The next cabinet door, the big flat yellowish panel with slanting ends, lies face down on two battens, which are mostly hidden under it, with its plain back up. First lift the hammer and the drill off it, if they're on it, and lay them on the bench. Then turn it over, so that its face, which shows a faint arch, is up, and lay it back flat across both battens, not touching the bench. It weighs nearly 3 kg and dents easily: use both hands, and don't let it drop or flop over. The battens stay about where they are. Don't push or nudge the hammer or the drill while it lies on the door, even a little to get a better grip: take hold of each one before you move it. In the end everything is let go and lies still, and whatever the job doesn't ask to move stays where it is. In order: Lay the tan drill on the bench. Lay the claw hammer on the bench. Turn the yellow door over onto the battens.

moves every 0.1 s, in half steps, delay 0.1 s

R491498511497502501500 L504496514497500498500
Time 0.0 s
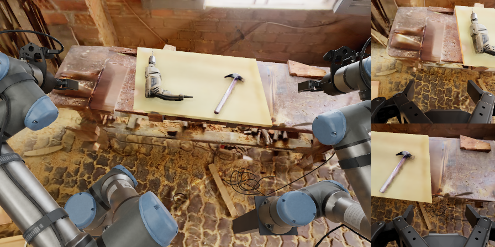C562 R613668375499589546600501500088 L392665372500587549600500500088

R484496523494504503500 L508492526492500493500
R461496554487510506500 L520492561484500488500
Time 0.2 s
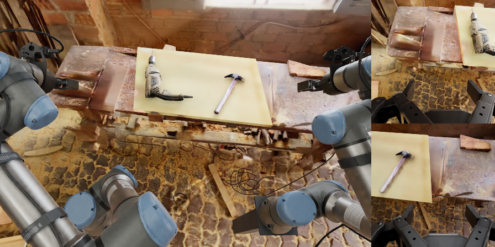C562 R612668376499589545600502499088 L392665374501588548600499500088

R446496575483516509500 L528494586479500485500
R427508601478522510500 L548506616473502486500
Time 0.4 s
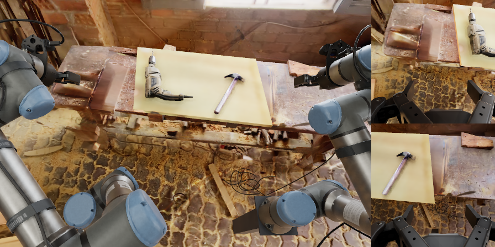C562 R608668381498591541600504496088 L394664379504590543600495500088

R419516610475522511500 L557518624471502490500
R411534615476524509500 L573534624473500495500
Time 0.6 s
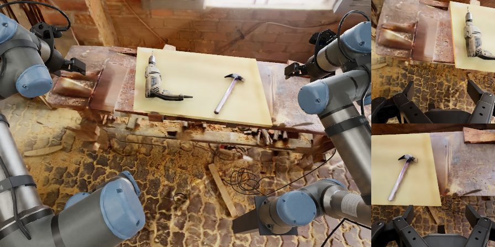C562 R602669391498594535599506488088 L398664390508593535600491500088

R411542612477524507500 L578544620474500496500
R412560606478524506500 L587556609478500498500
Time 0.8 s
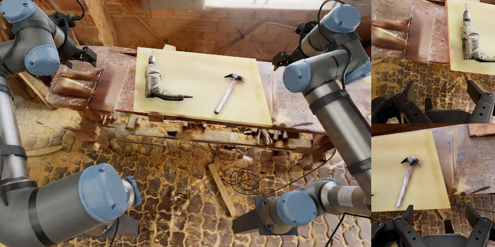C562 R594672401498596528598508480088 L405668401510596527599490501088

R414568603476522505500 L590562604478500501500
R416582595479520504500 L595570591481500505500
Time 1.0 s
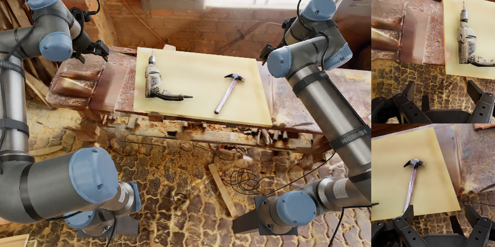C562 R588676409498597522596508474088 L411671409511597522599489501088

R419588589480520502500 L597574587483500506500
R424600581481520500500 L600582575485502505500
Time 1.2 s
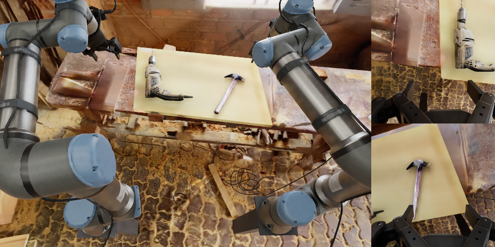C562 R578685419498599514594507465088 L422679420509599514600491502088

R428606576482520499500 L602586572487500506500
R436618562485516498500 L601594562489500507500
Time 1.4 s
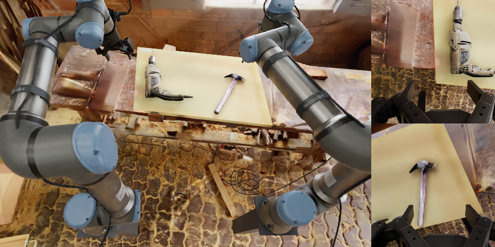C562 R571695427499600508591504459088 L431687427507599509600493502088

R441622556488514500500 L599598556489500507500
R460610537491510499500 L593606543490502508500
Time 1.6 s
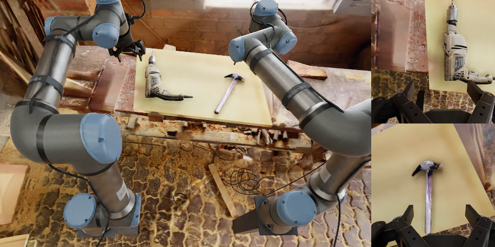C562 R566706432500600503589502454088 L440695432504600505600495503088

R471592525496508500500 L589612538491502507500
R487560511 L566602525494500506500
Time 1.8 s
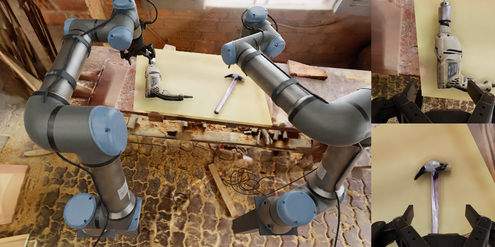C562 R562716436500600501587500451088 L449705436502600502600498502088

R492542505 L547588518
R499518502 L521560508
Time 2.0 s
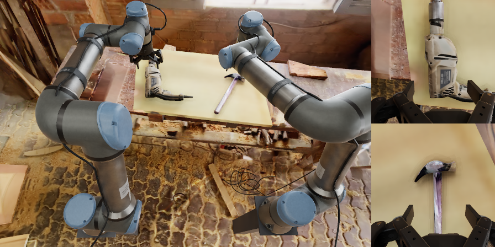C562 R561720437500600500587500450088 L454713438501600501600499502088

R500510500 L511544502
L503520499
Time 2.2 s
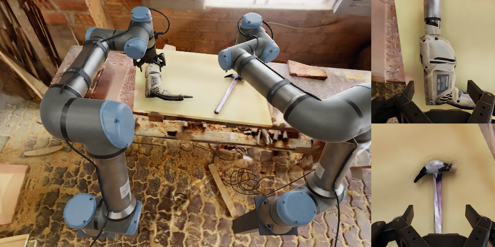C562 R561722437500600500587500450088 L457719439500600501600500502088

L503510499
L500504500
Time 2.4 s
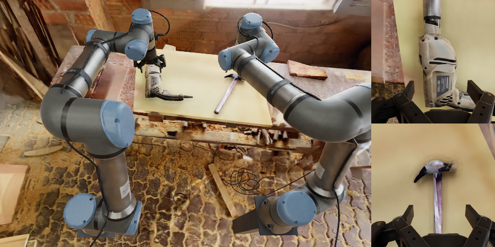C562 R561723437500600500587500450088 L457721439500600501600500502088

hold
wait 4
R501510498498500499462 L501510498
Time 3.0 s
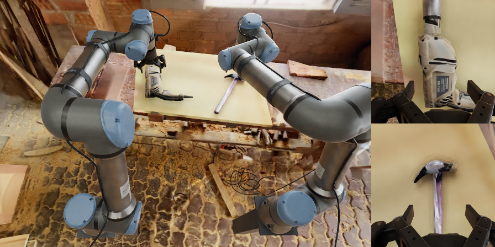C562 R561723437500600500587500450088 L457721439500600500600500502088

R501520498498500499462 L503520495
R502540497500500500463 L504542493499500502500
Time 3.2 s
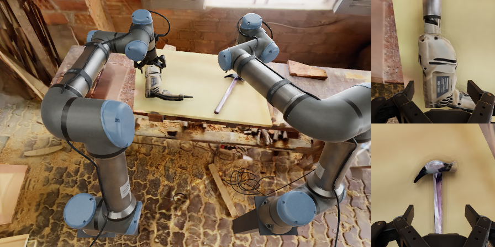C562 R561724437500600500587500450079 L457722439500600500600500502088

R500554496500500500479 L507554492
R500566496500500500494 L505566496
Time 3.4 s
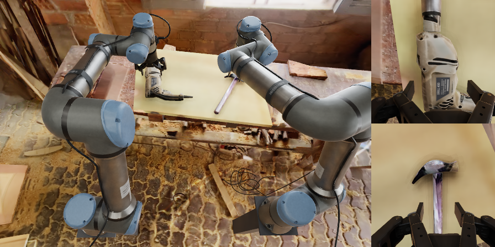C562 R561728436500600500587500450053 L458726438500600500600500502088

R500568500 L501568498
R500558500 L500560500
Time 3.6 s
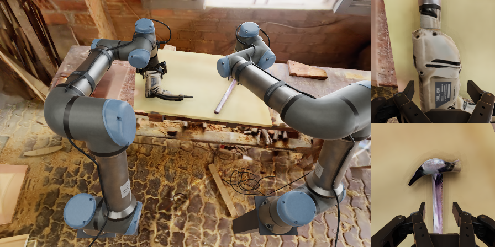C562 R561734436500600500587500450050 L458732438499600500600501502088

R500548500 L500548500
R500530500 L500530500
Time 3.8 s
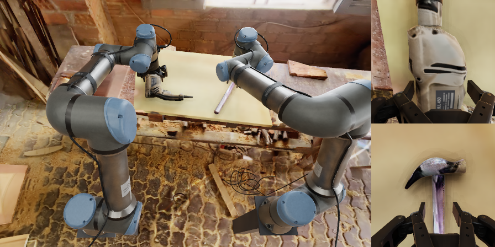C562 R561739436500600500587500450050 L458738438499600500600501502088

R500522500 L500522500
R500510500 L500510500
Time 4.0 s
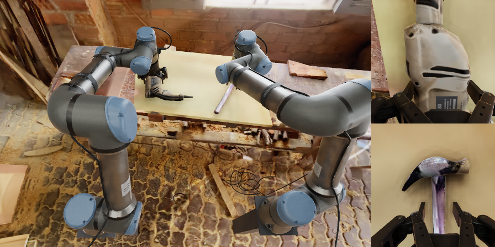C562 R561742436500600500587500450050 L458741438499600500600501502088

R500504500 L500504500
hold
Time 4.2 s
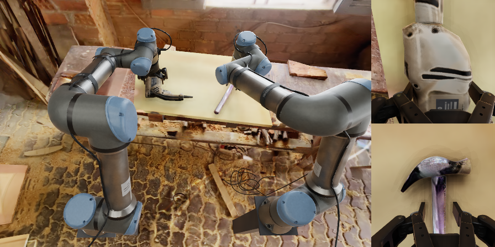C562 R561743436500600500587500450050 L458742438499600500600501502088

hold
R500500500500500500460 L500500500498500499460
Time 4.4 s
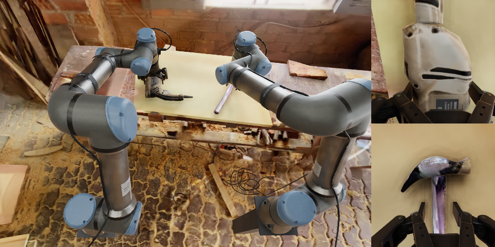C562 R561743436500600500587500450050 L458742438499600500600501502088

R500500500500500500460 L500500500498500499460
R500500500500500500460 L500500500500500500460
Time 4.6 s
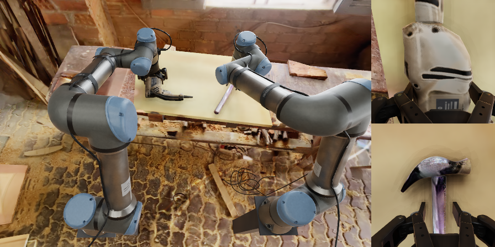C562 R561743436500600500587500450041 L458742438500600499600500502084

R500500500500500500467 L502498501500500500460
R500500500500500500475 L502498501500500500460
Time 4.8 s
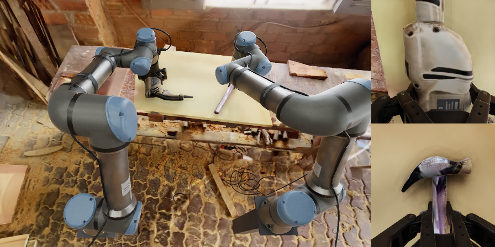C562 R561743436500600500587500450025 L458742438500600499600500502081

R500500500500500500475 L500498500500500500460
R500500500500500500475
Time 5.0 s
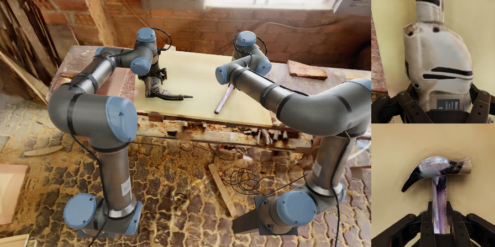C562 R561743436500600500587500450025 L458742438499600499600501502081

hold
hold
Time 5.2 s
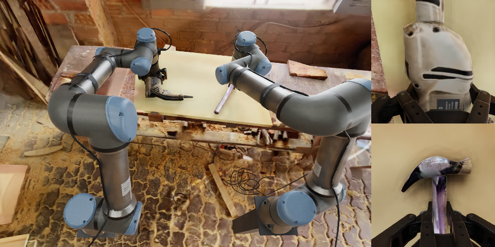C562 R561743436500600500587500450025 L458742438500600499600500502081

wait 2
R500488500 L500488500
R500476500 L500476500
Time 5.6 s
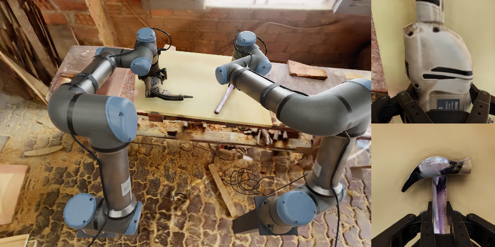C562 R561743436500600500587499450025 L458742438500600499600501502081

R500456500 L502454501
R499440502 L501440503
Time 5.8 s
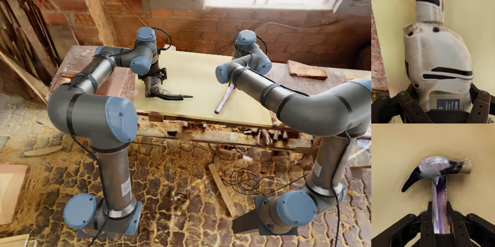C562 R561742436501600499587499450025 L458741437499600499600501502081

R499444502 L501444503
R499454502 L500456504
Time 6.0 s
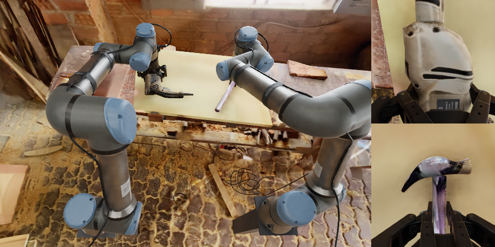C562 R561736436501600499587499450025 L458735437499600499600501502081

R499474502 L500474504
R499484502 L501486503
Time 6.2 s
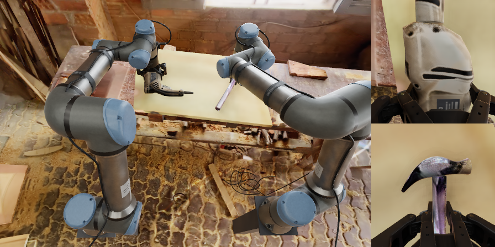C562 R561733436501600499587499450025 L458732437499600499600501502081

R499494502 L499494502
R499494502 L499494502
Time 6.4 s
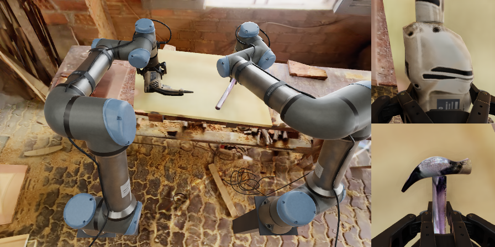C562 R561732436501600499587499450025 L458731437499600499600501502081

R499494502 L499494502
R499494502 L499494502
hold
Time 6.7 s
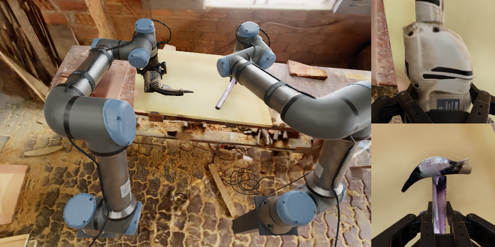C562 R561732436501600500587499450025 L458731437500600499600501502081

hold
hold
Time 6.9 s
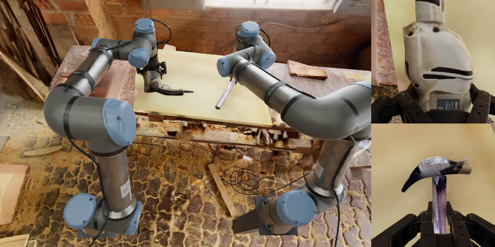C562 R561732436500600500587500450025 L458731438500600499600500502081

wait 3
R516500500 L482500503
R533498499 L465498505
R571496498 L422496510
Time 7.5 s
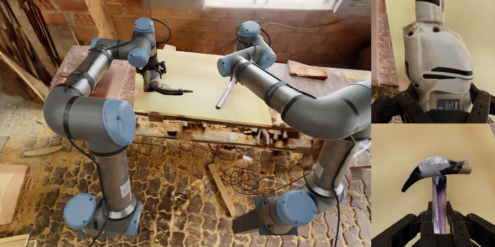C562 R563731436500600500587500450025 L456730438500600500600500502081

R596496499500502500490 L396496511
R627496498500504500490 L365496516
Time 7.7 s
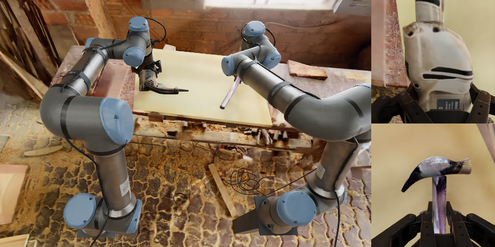C562 R569731436500600500587500450025 L449729439500600500600500502081

R636496497500506500490 L357498518
R644500496 L350502518
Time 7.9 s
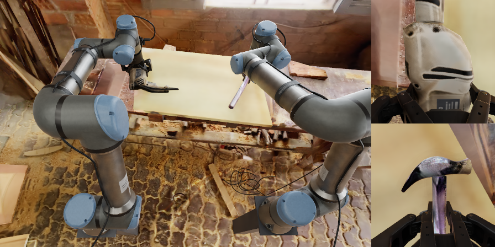C562 R581730436500600500586500449025 L436729441500600500600500502081

R643504498500506500490 L350504518
R644510496 L350508518
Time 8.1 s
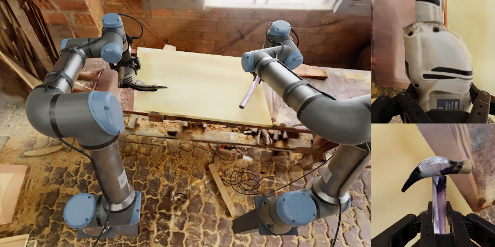C562 R594730436500600500585500448025 L422729443499600500600501502081

R644510496500508500490 L349512520
R644516496500506500490 L352520519
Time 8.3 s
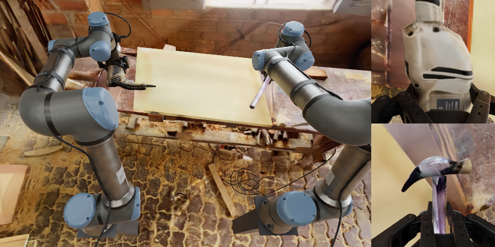C562 R608730435500600500584500446025 L408729444499600500600501502081

R643522498499508502490 L352522519
R643528498499506502490 L352526519
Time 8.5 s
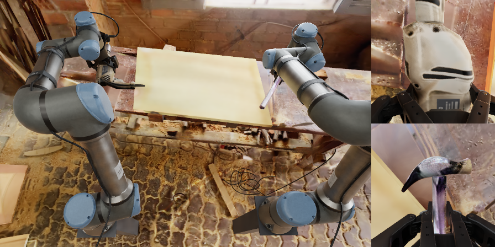C562 R621732435500600500583500444025 L395730446499600500600501502081

R640530499500506500490 L352528519
R640534499498506499490 L353534520
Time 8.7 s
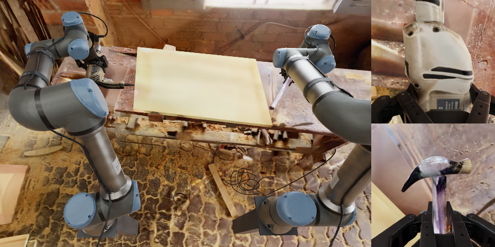C562 R634734435500600500582500442025 L381732448499600500600501502081

R640536499498506499490 L353538520
R641540497500506500490 L353542520
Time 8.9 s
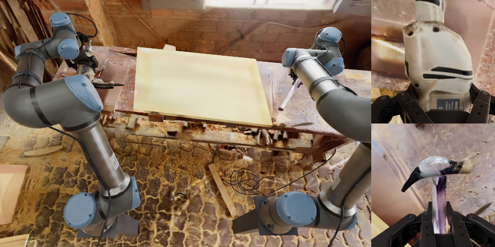C562 R647736435500600500580500441025 L367735450499600500600501502081

R639542496500506500490 L354542519
R635548499 L356546520
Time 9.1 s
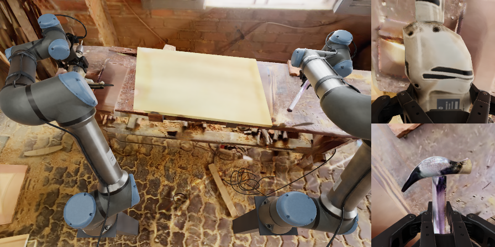C562 R660740434500600500579500439025 L353738452499600500600501502081

R633556499500504500490 L357550518
R618574497 L372570517
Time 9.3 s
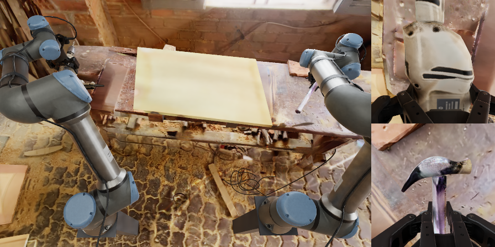C562 R672744434500600500578500438025 L340741453499600500600501502081

R602586497500504500490 L382584514
R561588499 L425594509
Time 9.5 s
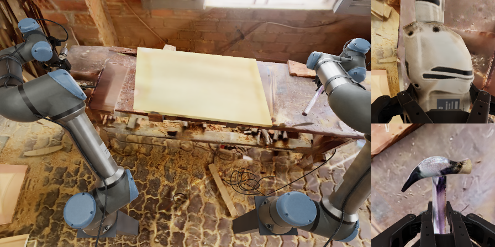C562 R683750434500600500578500437025 L328747455499600500600501502081

R535580500 L453588505
R510558499 L487570502
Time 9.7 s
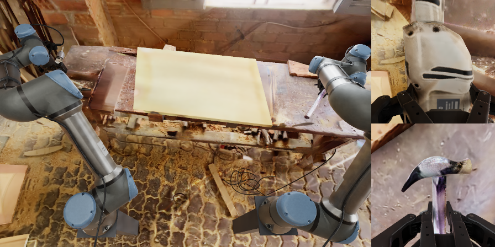C562 R688756434500600500577500436025 L321753456499600500600501502081

R505544496 L496552500
R499528497 L503532499
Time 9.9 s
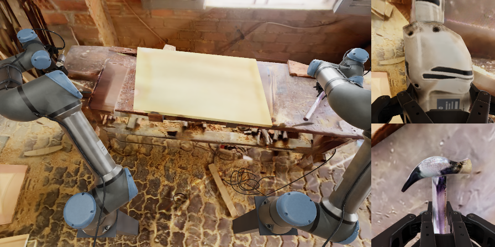C562 R689762434500600500577500436025 L319761456499600500600501502081

R499524497 L504526498
R499514497 L503516499
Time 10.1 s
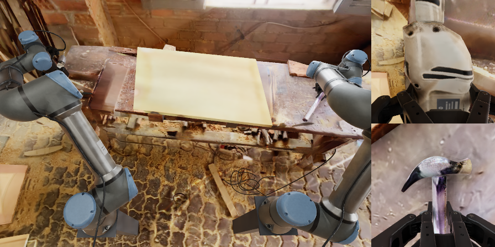C562 R689764434500600500577500436025 L319763456499600500600501502081

R499510497 L504512498
R499506497 L503508499
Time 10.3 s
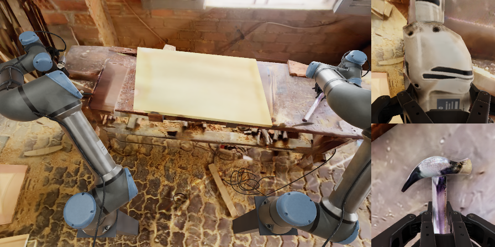C562 R689765434500600500577500436025 L319763456499600500600501502081

R499506497 L503508499
R499506497 L503508499
R500506500 L503508499
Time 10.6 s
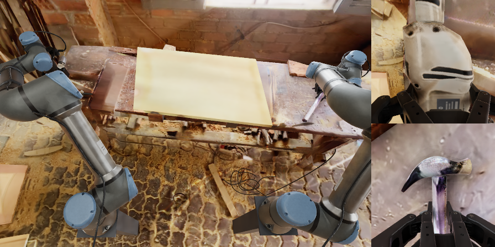C562 R689765434500600500577500436025 L319763456499600500600501502081

R500504500 L503506499
L503504499
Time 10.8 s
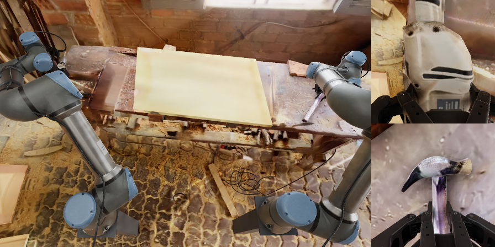C562 R689766434500600500577500436025 L319764456499600500600501502081

hold
hold
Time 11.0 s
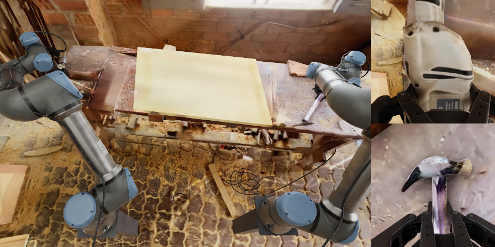C562 R689766434500600500577500436025 L320764456500600500600500502081

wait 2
R500500500500500500531 L500500500500502500514
R500500500500500500531 L500500500500502500507
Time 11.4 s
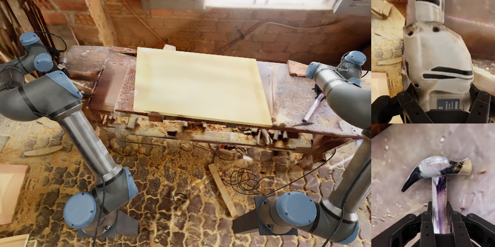C562 R689766434500600500577500436025 L320764456500600500600500502081

R500500500500500500531 L500500500500500500507
R500500500500500500523
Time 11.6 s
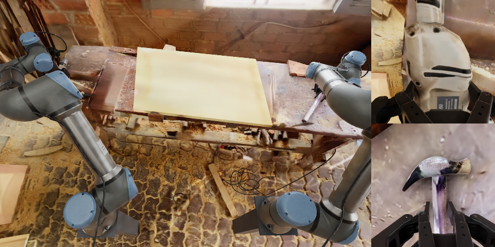C562 R689766434500600500577500436039 L320764456500600500600500501086

R500500500500500500511
hold
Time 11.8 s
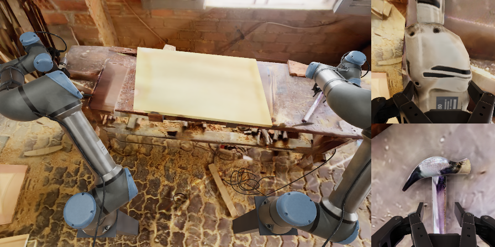C562 R689766434500600500577500436056 L320764456500600500600500502088

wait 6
R500484500 L500482500
R500468500 L500464500
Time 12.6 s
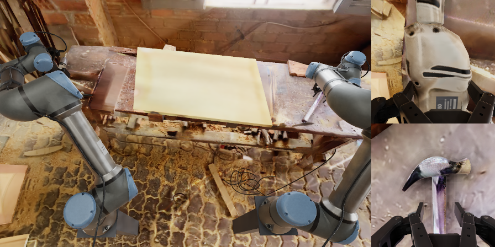C562 R689766434500600500577500436056 L320764456500600499600500502088

R486434496494504506500 L500420500
R472414493489510510500 L502390501500502500500
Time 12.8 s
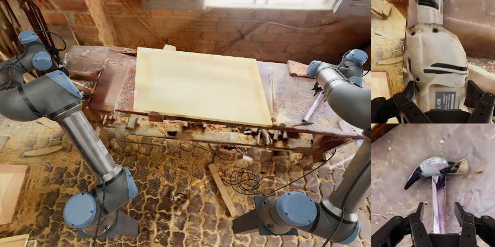C562 R689762434500600499577500436056 L320761456500600499600500502088

R437420484473522521500 L550390494494512483500
R412442476460532528500 L599412486488522465500
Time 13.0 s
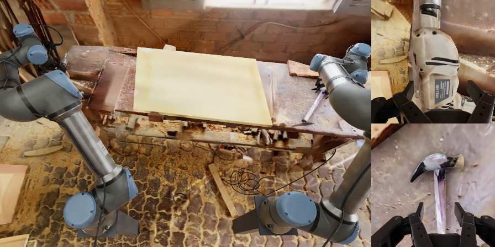C562 R687756433497600497576500434056 L320753456500600499600500502088

R396466471451538532500 L640452478484528449500
R395478469449540528500 L649472476484530444500
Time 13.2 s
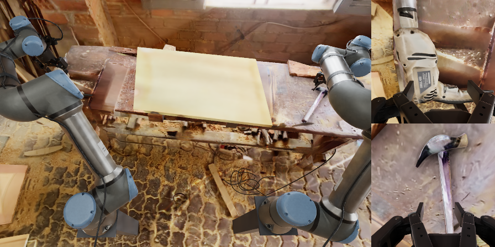C562 R677749431485597483567497426056 L331743454514599493599486494088

R400482469447540522500 L654492475484528440500
R403480468447538520500 L655494473485524438500
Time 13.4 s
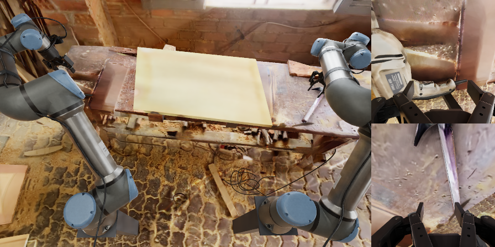C562 R670747429476593473560492420056 L342741452526596488595472488088

R407478468444538516500 L654490475486518436500
R408476471442536515500 L655482478488516437500
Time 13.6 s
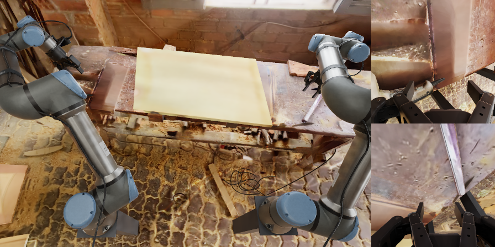C562 R661745426466586461550482416056 L356740450544588481586453482088

R412472476441536509500 L654474484490510434500
R415470478440534507500 L653468488488506433500
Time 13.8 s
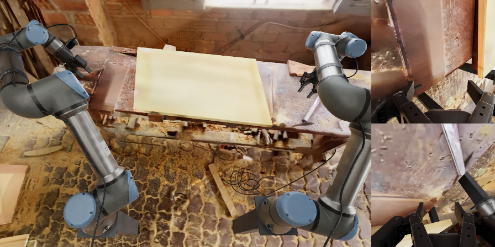C562 R651741422455573449539465415056 L374738447563573473570432480088

R420468483438534503500 L647462498488498430500
R422466487438532503500 L645458506488494430500
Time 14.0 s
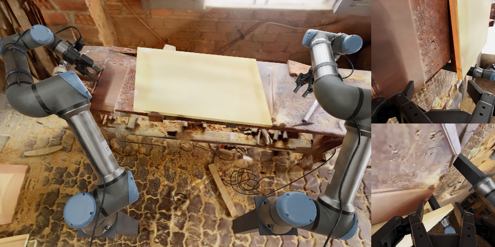C562 R643738420447562441531449419056 L389734446577556470553417482088

R426466491437530500500 L635462526487484432500
R429466495437528497500 L630466539486478434500
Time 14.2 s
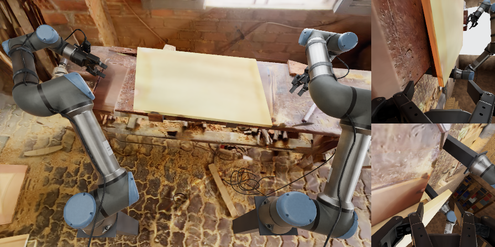C562 R636735419441549436523434428056 L402730447589536471534407487088

R432468502434526494500 L603486549485472447500
R434468505435524492500 L581502548487472460500
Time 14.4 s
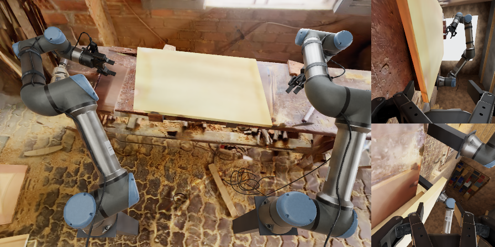C562 R630731419435536433517421441056 L413727451596516476514401493088

R437472509433522491500 L543516533490482478500
R439476513434520489500 L525522517495492488500
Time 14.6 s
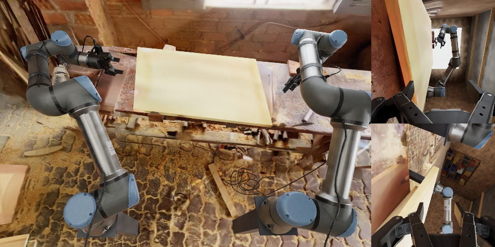C562 R625729419432527432512412454056 L419727454598506483505400497088

R446486517439518490500 L506514506
R452494518445514491500 L503508502
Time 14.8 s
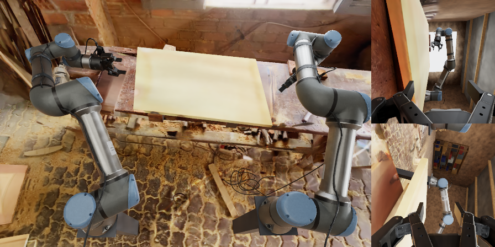C562 R618726421427512433505403477056 L422729456599500486500400499088

R467504513462510494500
R479512508475506495500
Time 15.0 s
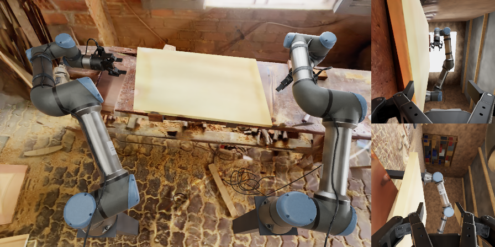C562 R615725422425505434503401490056 L422729456599500486500400499088

R492512502490502497500
R497508501
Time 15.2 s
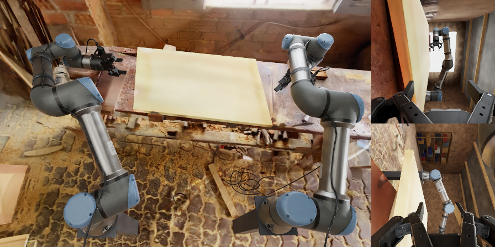C562 R613726423423501436500400499056 L422729456599500486500400499088

hold
hold
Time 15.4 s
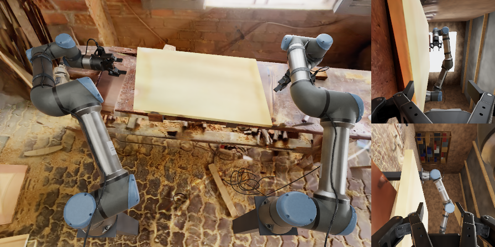C562 R613726423423500436500400500056 L422729456599500486500400499088

hold
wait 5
R500516500 L500520500498500499468
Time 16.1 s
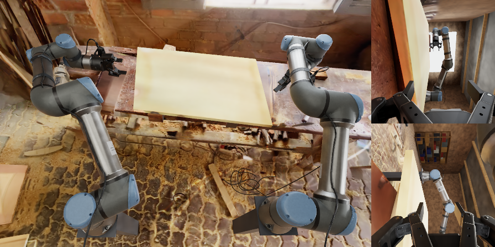C562 R613727423423500436500400500056 L422729456599500486500400499088

R498534499 L500540500498500499468
R498566499 L505570499500498500470
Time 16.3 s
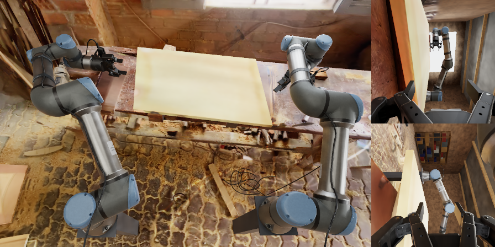C562 R613728423423500436500400500056 L422731456599500486500400500078

R498584499 L513584498500498500487
R483584509 L533570496
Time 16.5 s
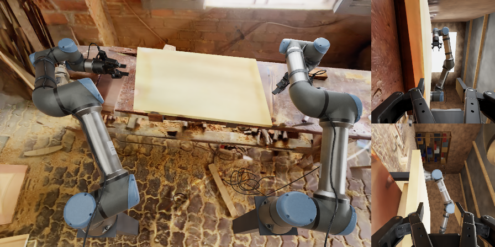C562 R613732423423500436500400500056 L422736456599500487500400500056

R469572517 L550544494
R453544528 L564518494
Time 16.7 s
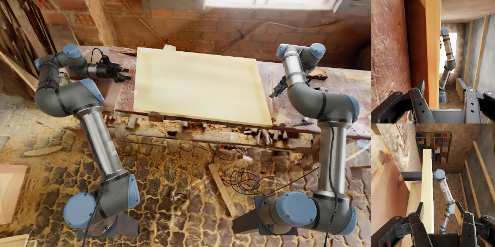C562 R611742424423500436500400500056 L426745456599500487500400500057

R449524531 L567504493
R446506533 L557496494
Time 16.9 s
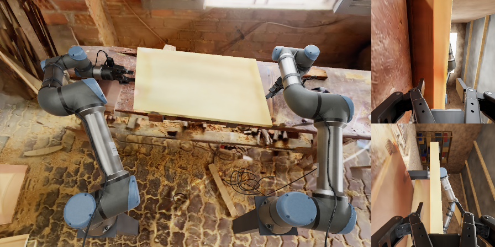C562 R607746426423500436500400500056 L432747455599499487500400501057

R445504530 L545496494
R454502526 L524494498
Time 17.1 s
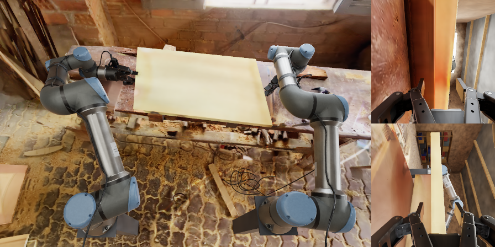C562 R602746429423500436500400500056 L437747454599499487500400501057

R464502521 L510494499
R482502510 L500494500
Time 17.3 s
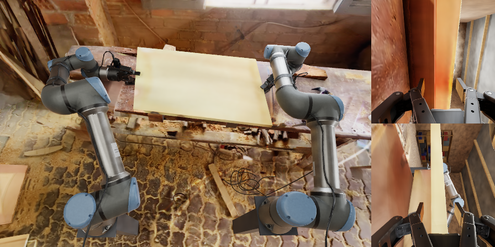C562 R598746432423500436500400500056 L439747454599499487500400501057

R492500505 L500494500
L500496500
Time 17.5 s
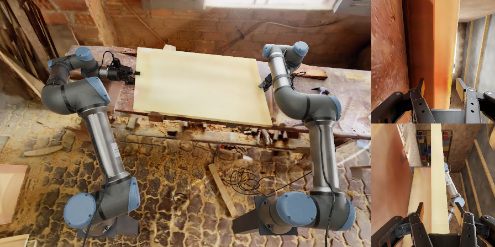C562 R596747432423500436500400500056 L439747454599500487500400500057

hold
hold
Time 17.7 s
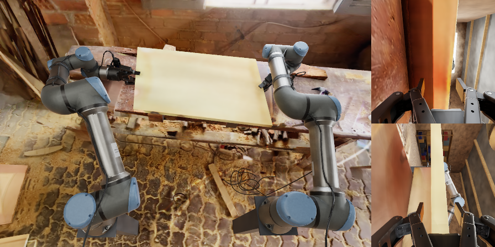C562 R596746433423500436500400500056 L439747454599500487500400500057

hold
R500500500499500502460 L500500500500500500460
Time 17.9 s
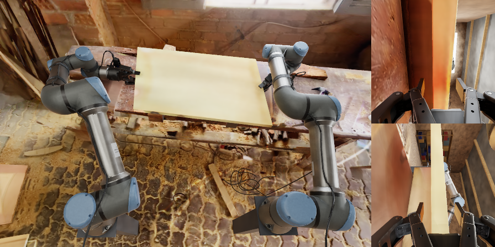C562 R596746433423500436500400500056 L439747454599500487500400500057

R500500500499500502460 L500500500500500500460
R500500500500500500460 L500500500500500500460
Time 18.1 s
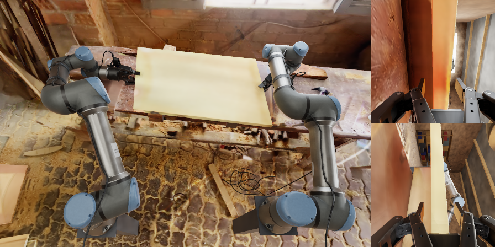C562 R596746433423499436500400501047 L439746454599500487500400500047

R500500500500500500461 L500500500500500500462
R500496500500500500475 L500500500499500502475
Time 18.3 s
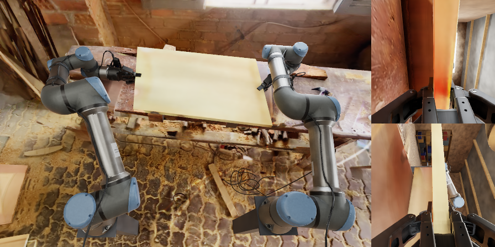C562 R596747433423499436500400501026 L439747454599500487500400500026

R500500500500500500475 L500500500500500500475
R500500500500500500475 L500500500500500500475
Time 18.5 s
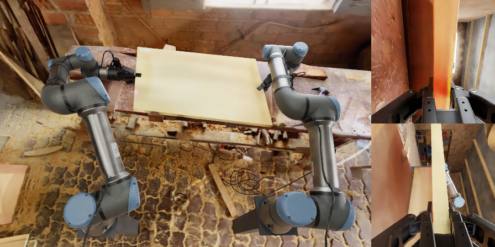C562 R596747433423499436500400501026 L439747454599500487500400500026

hold
hold
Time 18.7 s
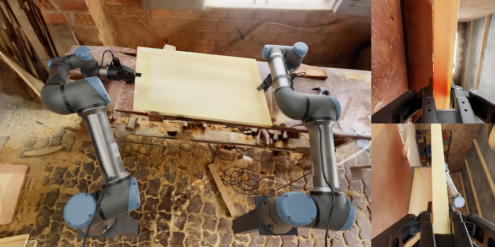C562 R596747433423499436500400501026 L439746454599500487500400500026

hold
hold
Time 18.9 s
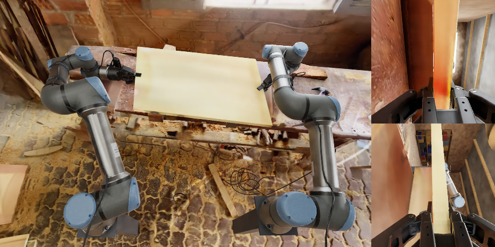C562 R596747433423500436500400501026 L439746454599500487500400500026

R500492500 L500498500
R501486498 L500494500
R500478496 L499484497
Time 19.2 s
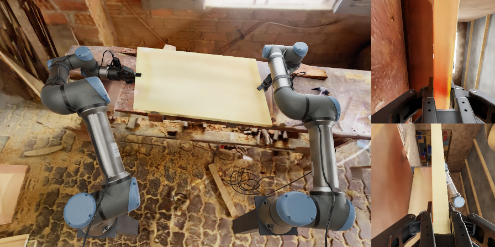C562 R596747433423499436500400501026 L439746454599500487500400500026

R500470493 L499474495
R499464490 L499466490
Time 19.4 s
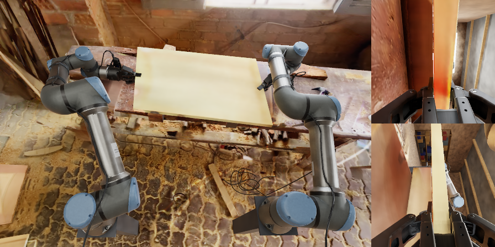C562 R596745432423499436500400502026 L439746454599500487500400500026

R500466488 L498466487
R499470490 L499470490
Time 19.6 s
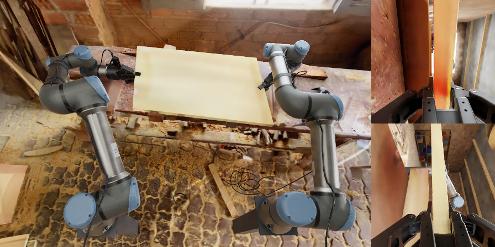C562 R596743431423499436500400502026 L439743453599500487500400500026

R500476493 L500474493
R499484497 L499484497
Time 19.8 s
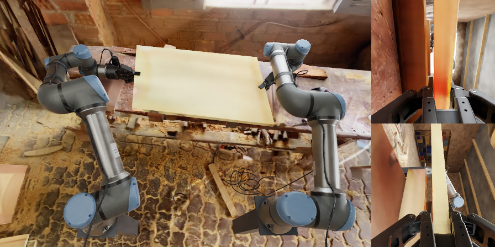C562 R596741430423499436500400501026 L439741452599500487500400500026

R500490500 L499490497
R500494500 L500494500
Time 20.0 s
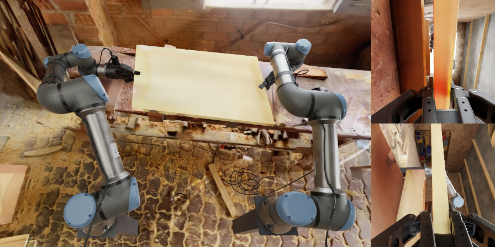C562 R596740430423499436500400501026 L439740452599500487500400500026

R500494500 L500494500
R500496500 L500494500
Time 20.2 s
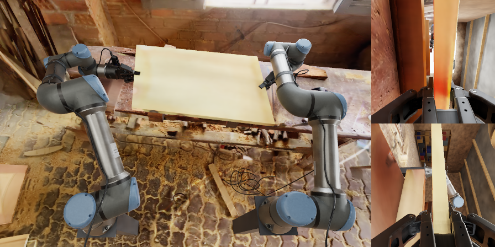C562 R596740430423499436500400501026 L439740452599500487500400500026

R500494500 L500494500
R500494500 L500494500
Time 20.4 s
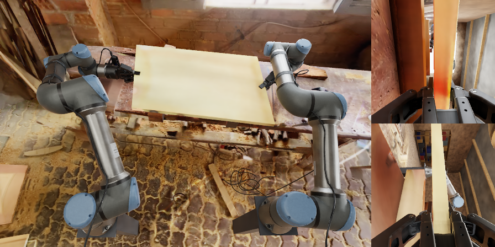C562 R596739430423499436500400501026 L439740452599500487500400500026

hold
hold
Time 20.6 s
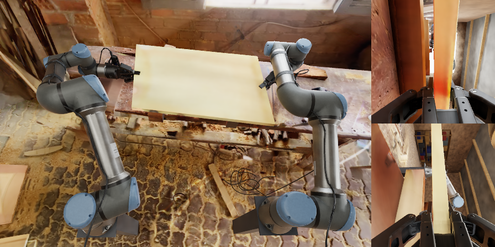C562 R596739430423499436500400501026 L439739452599500487500400500026

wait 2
R500486500505500499490 L500486500504502500490
R500472500510500499490 L500472500507502500490
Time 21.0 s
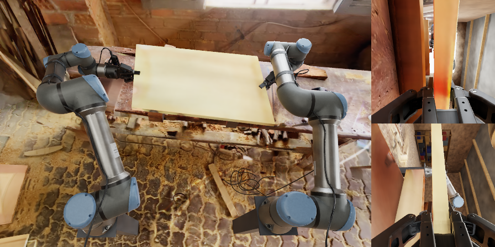C562 R596739430423499436500400501026 L439739452599500487500400500026

R500442500525500496490 L501440503524502498490
R501424498537500496490 L501418503537500496490
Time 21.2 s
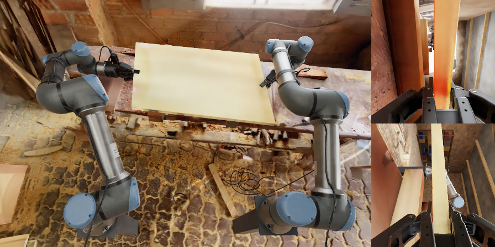C562 R596735430423503436499400496026 L439736452599500486500400496026

R499406497548500493490 L500402504550500494490
R499406497551502493490 L501402503552500494490
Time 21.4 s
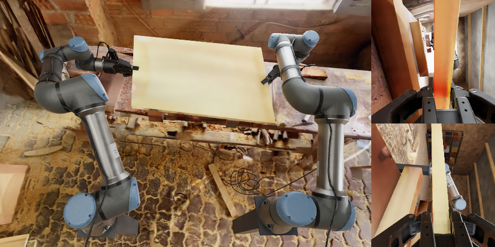C562 R596728430424512437498401483026 L439728452599501486498401483026

R499408497553502492490 L500404504553500492490
R498412499554502495490 L500406504553500492490
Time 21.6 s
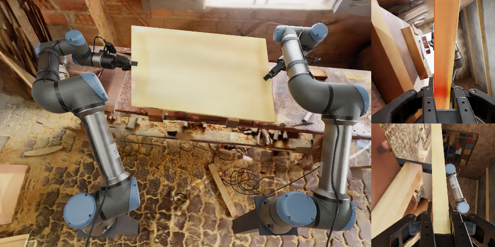C562 R596719429424524440496406467026 L439719452599501486496406467026

R500416500554500495490 L500410504553502492490
R500420500552502494490 L501414503555502493490
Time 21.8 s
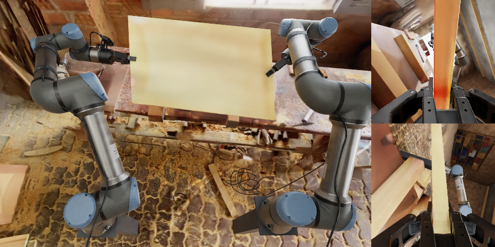C562 R596711429424536446494413451026 L439710452599500486493413451026

R500424500553502492490 L501422503555502493490
R500428500553502492490 L501426503553500492490
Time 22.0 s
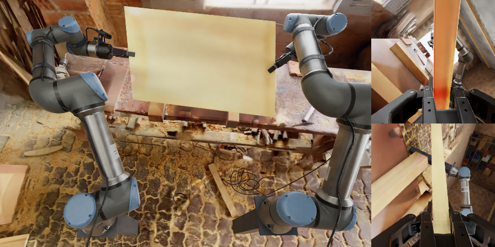C562 R596705429425544451493420440026 L439704453599500485492420440026

R499436502553502492490 L501434503552500494490
R499442502553500492490 L501440503552500494490
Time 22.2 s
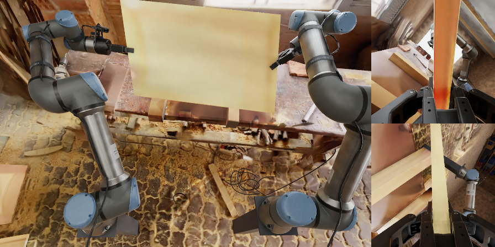C562 R596697429426555462490435425026 L439695453599501485489435425026

R499452502553502492490 L500448504553500492490
R499456502553500492490 L500454504553500492490
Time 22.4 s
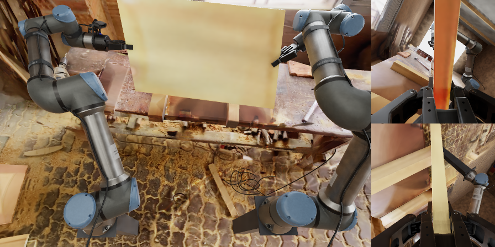C562 R596692429427563473488449415026 L439690453599501485488449415026

R499466502553502492490 L500470504553502492490
R501472503553500492490 L500478504553502492490
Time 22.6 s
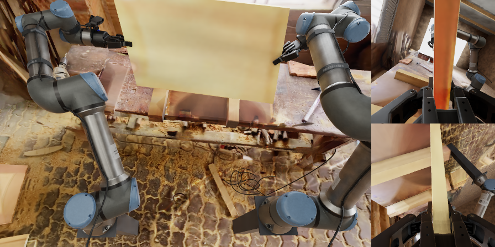C562 R596688429429569484486464408026 L439685453599501485487465407026

R499482502555502493490 L500486504553502492490
R501488503553502492490 L500494504552500491490
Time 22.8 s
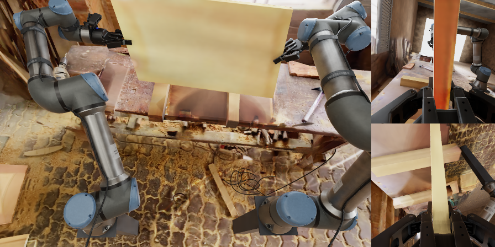C562 R596686429431572496486481403026 L439683453599501485485482403026

R498498503553502492490 L500504504552500491490
R500502504553500492490 L500510504553500492490
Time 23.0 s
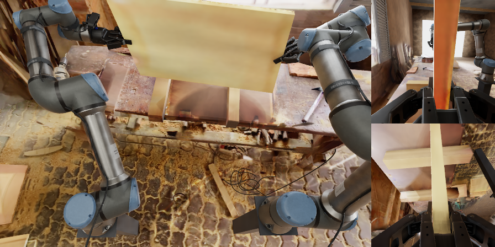C562 R596685429433573509485499401026 L439682453599501485485499401026

R498514503553500492490 L500522504553500492490
R499520502555500493490 L500528504553500492490
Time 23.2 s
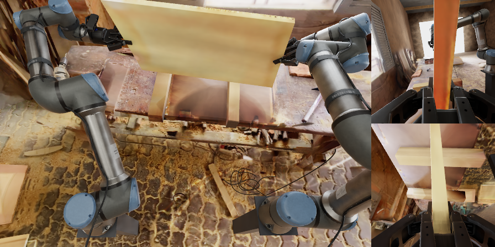C562 R596686430435573522485516402026 L439683454599501485485517403026

R499530502555502493490 L500536504552502491490
R499536502553502492490 L500542504552502491490
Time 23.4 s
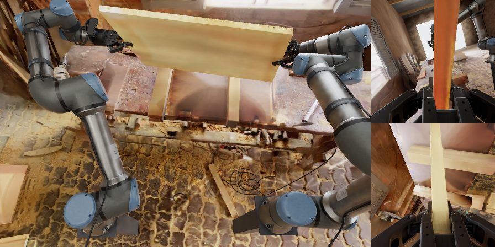C562 R596688430437569534485533407026 L439685454599501485485534407026

R501544503553502492490 L499554502552502491490
R501552503554500490490 L499562502553500492490
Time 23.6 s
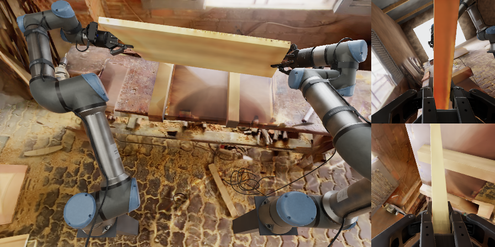C562 R596692430439564546486549414026 L439689454599501484486549414026

R499562502554500490490 L501568503553500492490
R499568502554500490490 L500570504554500490490
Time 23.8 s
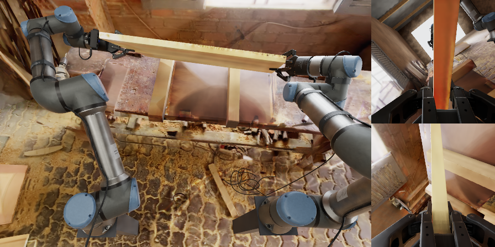C562 R596695430440559554487560421026 L439694454599501484487560421026

R499574502553502492490 L500578504553500489490
R498580499553500492490 L500588504552502491490
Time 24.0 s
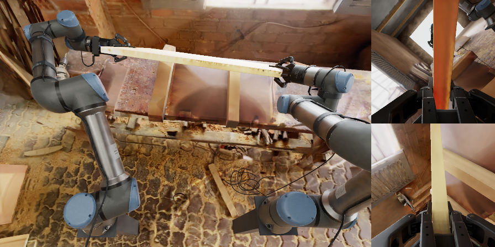C562 R596703430442548566489576436026 L439701455599501484489576436026

R498586499552502491490 L501594503552502491490
R499588497553500489490 L501598503552502491490
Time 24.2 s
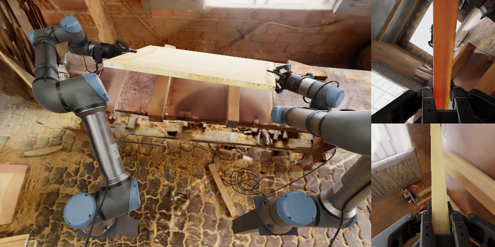C562 R596708430443540572490584446026 L439706455599501484491584446026

R499592497553502489490 L501602503553500489490
R499596497554500490490 L501604503553500489490
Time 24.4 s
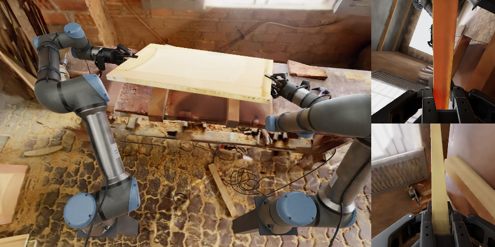C562 R596718430445526579494593465026 L439717455599501484494594466026

R499602497551500493490 L501610503550500490490
R499604497546500492490 L501614503545502491490
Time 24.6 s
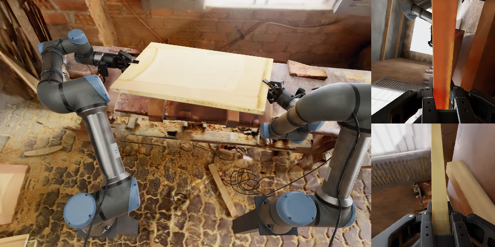C562 R596724430446517582496597477026 L439724455599500484496598478026

R500592496531500495490 L499600502528502496490
R499576497516502496490 L500584500514500496490
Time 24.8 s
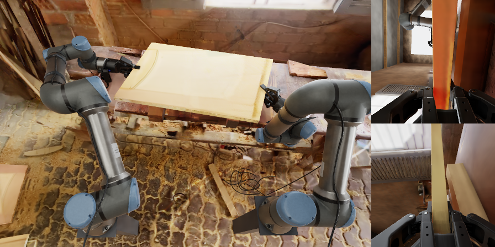C562 R596736430446504584499600495026 L439736456599500483499600496026

R499548497 L500554500
R499534497 L500540500
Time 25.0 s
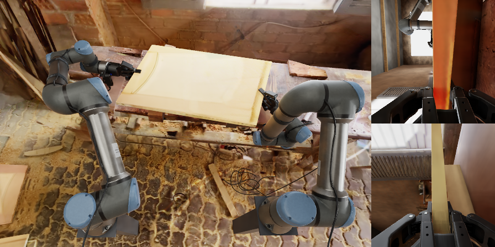C562 R596742429446501584500600499026 L439742456599500483500600500026

R499518497 L500522500
R499514497 L500520500
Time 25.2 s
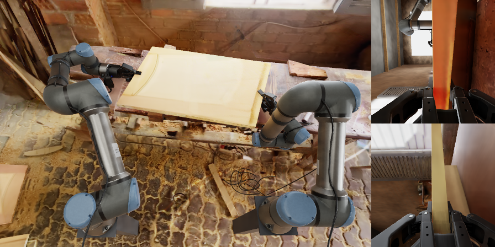C562 R596745429447501585500600499026 L439745456599500483500600500026

R499506497 L500514500
L500510500
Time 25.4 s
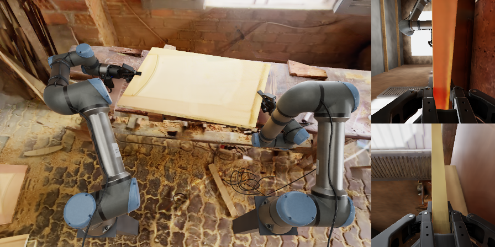C562 R596746429447501585500600499026 L439746456599500483500600500026

L500506500
L500506500
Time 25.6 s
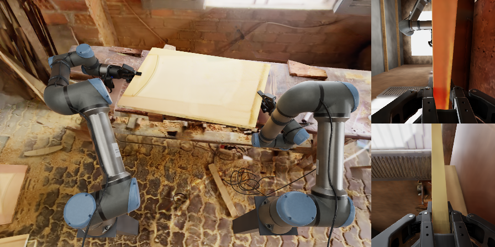C562 R596746429447501585500600499026 L439746456599500483500600500026

L500506500
L500506500
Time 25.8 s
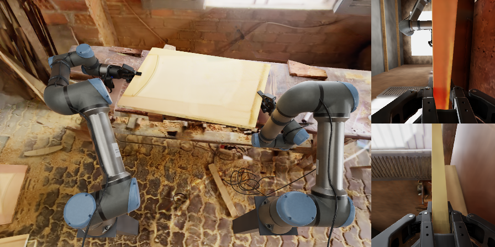C562 R596746429447501585500600499026 L439746456599500483500600500026

L500506500
L500504500
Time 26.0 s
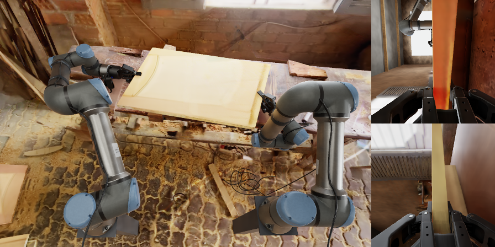C562 R596746429447500585500600500026 L439746456599500483500600500026

hold
hold
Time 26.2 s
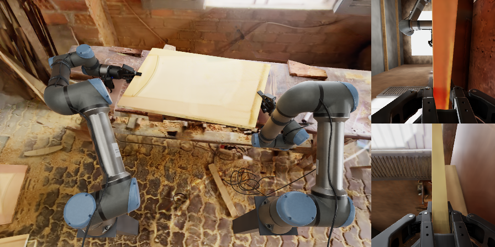C562 R596746429447500585500600500026 L439746456599500483500600500026

hold
R500500500500500500531 L500500500500500500531
R500500500500500500531 L500500500500500500531
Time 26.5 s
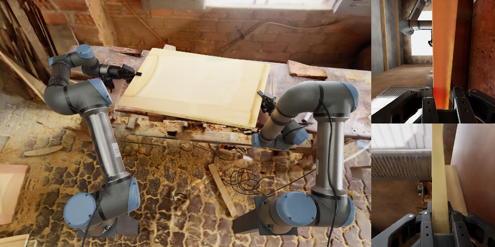C562 R596746429447500585500600500026 L439747456599500483500600500026

R500500500500500500531 L500500500500500500531
R502502501499500502522 L500500500502500501521
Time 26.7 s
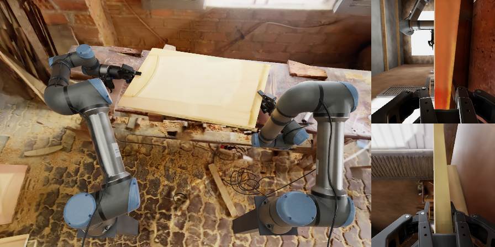C562 R596746429447500585500600500040 L439747456599499483500600499042

R502502501499500502510 L500500500502500501509
hold
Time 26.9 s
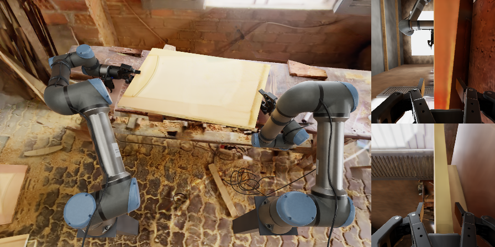C562 R596746429447500585500600500057 L439747456599500483500600500057

hold
hold
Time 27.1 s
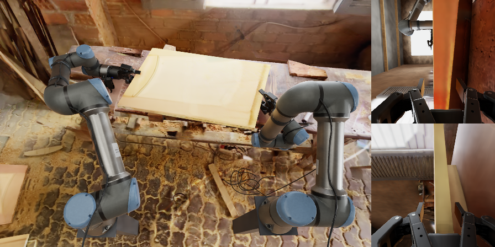C562 R596746429447500584500600500056 L439747455599500483500600500057

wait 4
R514500504 L487500502
R529500506500504500500 L476500505
R562498513500512500500 L448498509
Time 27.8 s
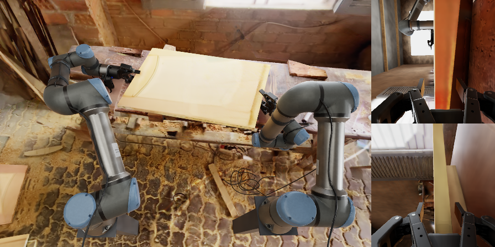C562 R597746429447500585500600500056 L438746456599500483500600501057

R582496518500518500500 L433502512
R602486523500524500500 L417486514
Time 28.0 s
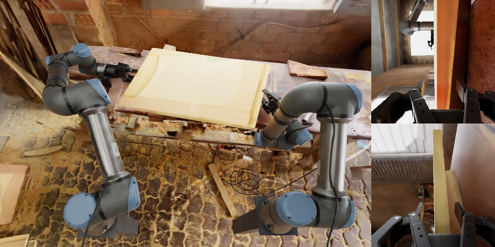C562 R601746430449500586500600500056 L435746456599500483500600501057

R605474522501526498500 L418472512
R582444518501522498500 L441448509
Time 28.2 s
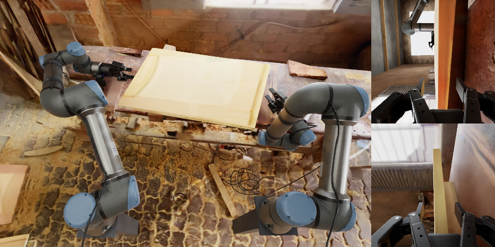C562 R612746433457501590499600499056 L426744458599500483500600501057

R556420512501514498500 L465438505
R526422506500506500500 L485444503
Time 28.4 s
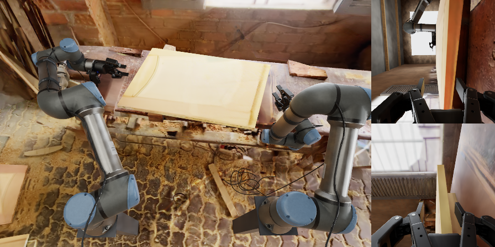C562 R620741434463501593500600499056 L421739459599500483500600500057

R519442504 L487456502
R508472502 L494480499
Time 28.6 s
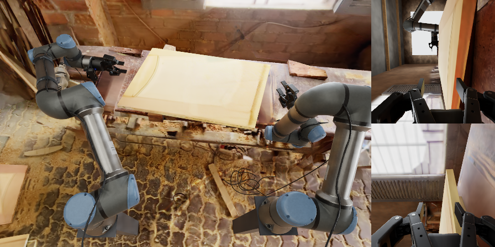C562 R622735435465501594500600499056 L419734459599500483500600500057

R504486500 L497494498
hold
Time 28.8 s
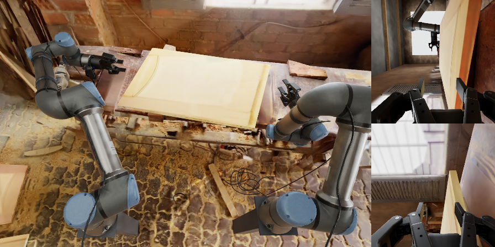C562 R623732435465501594500600499056 L419732459599500483500600500057

hold
hold
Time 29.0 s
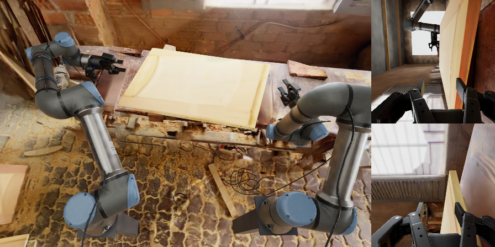C562 R623732435465501594500600499056 L419732459599500483500600500057

hold
hold
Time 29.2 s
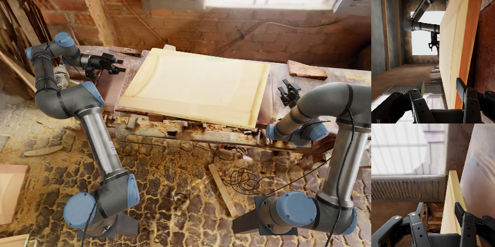C562 R623732435465501594500600499056 L419732459599500483500600500057

hold
hold
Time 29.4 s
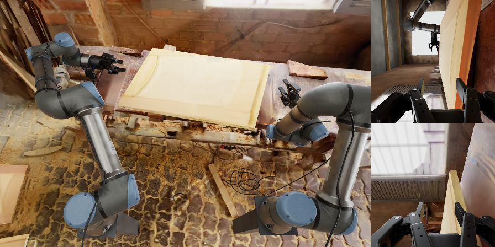C562 R623731435465501594500600499056 L419732459599500483500600500057

hold
hold
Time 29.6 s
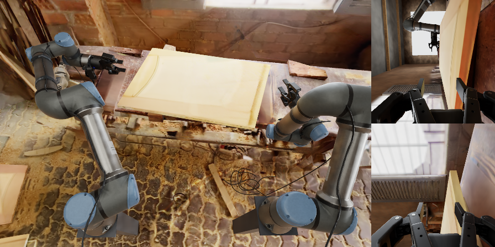C562 R623731435465501594500600499056 L418732459599500483500600500057

hold
hold
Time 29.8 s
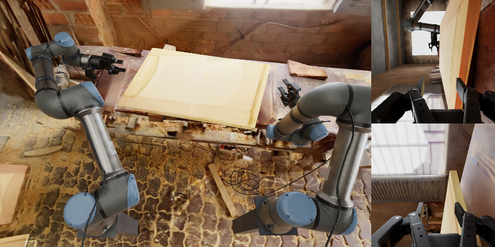C562 R623731435465501594500600499056 L418732459599500483500600500057

hold
hold
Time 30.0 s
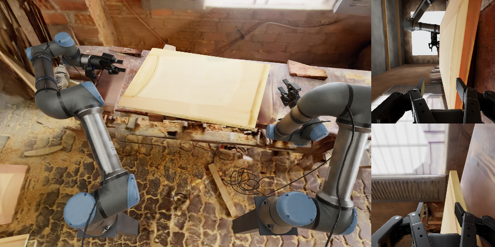C562 R623731435465501594500600499056 L418732459599500483500600500057

done
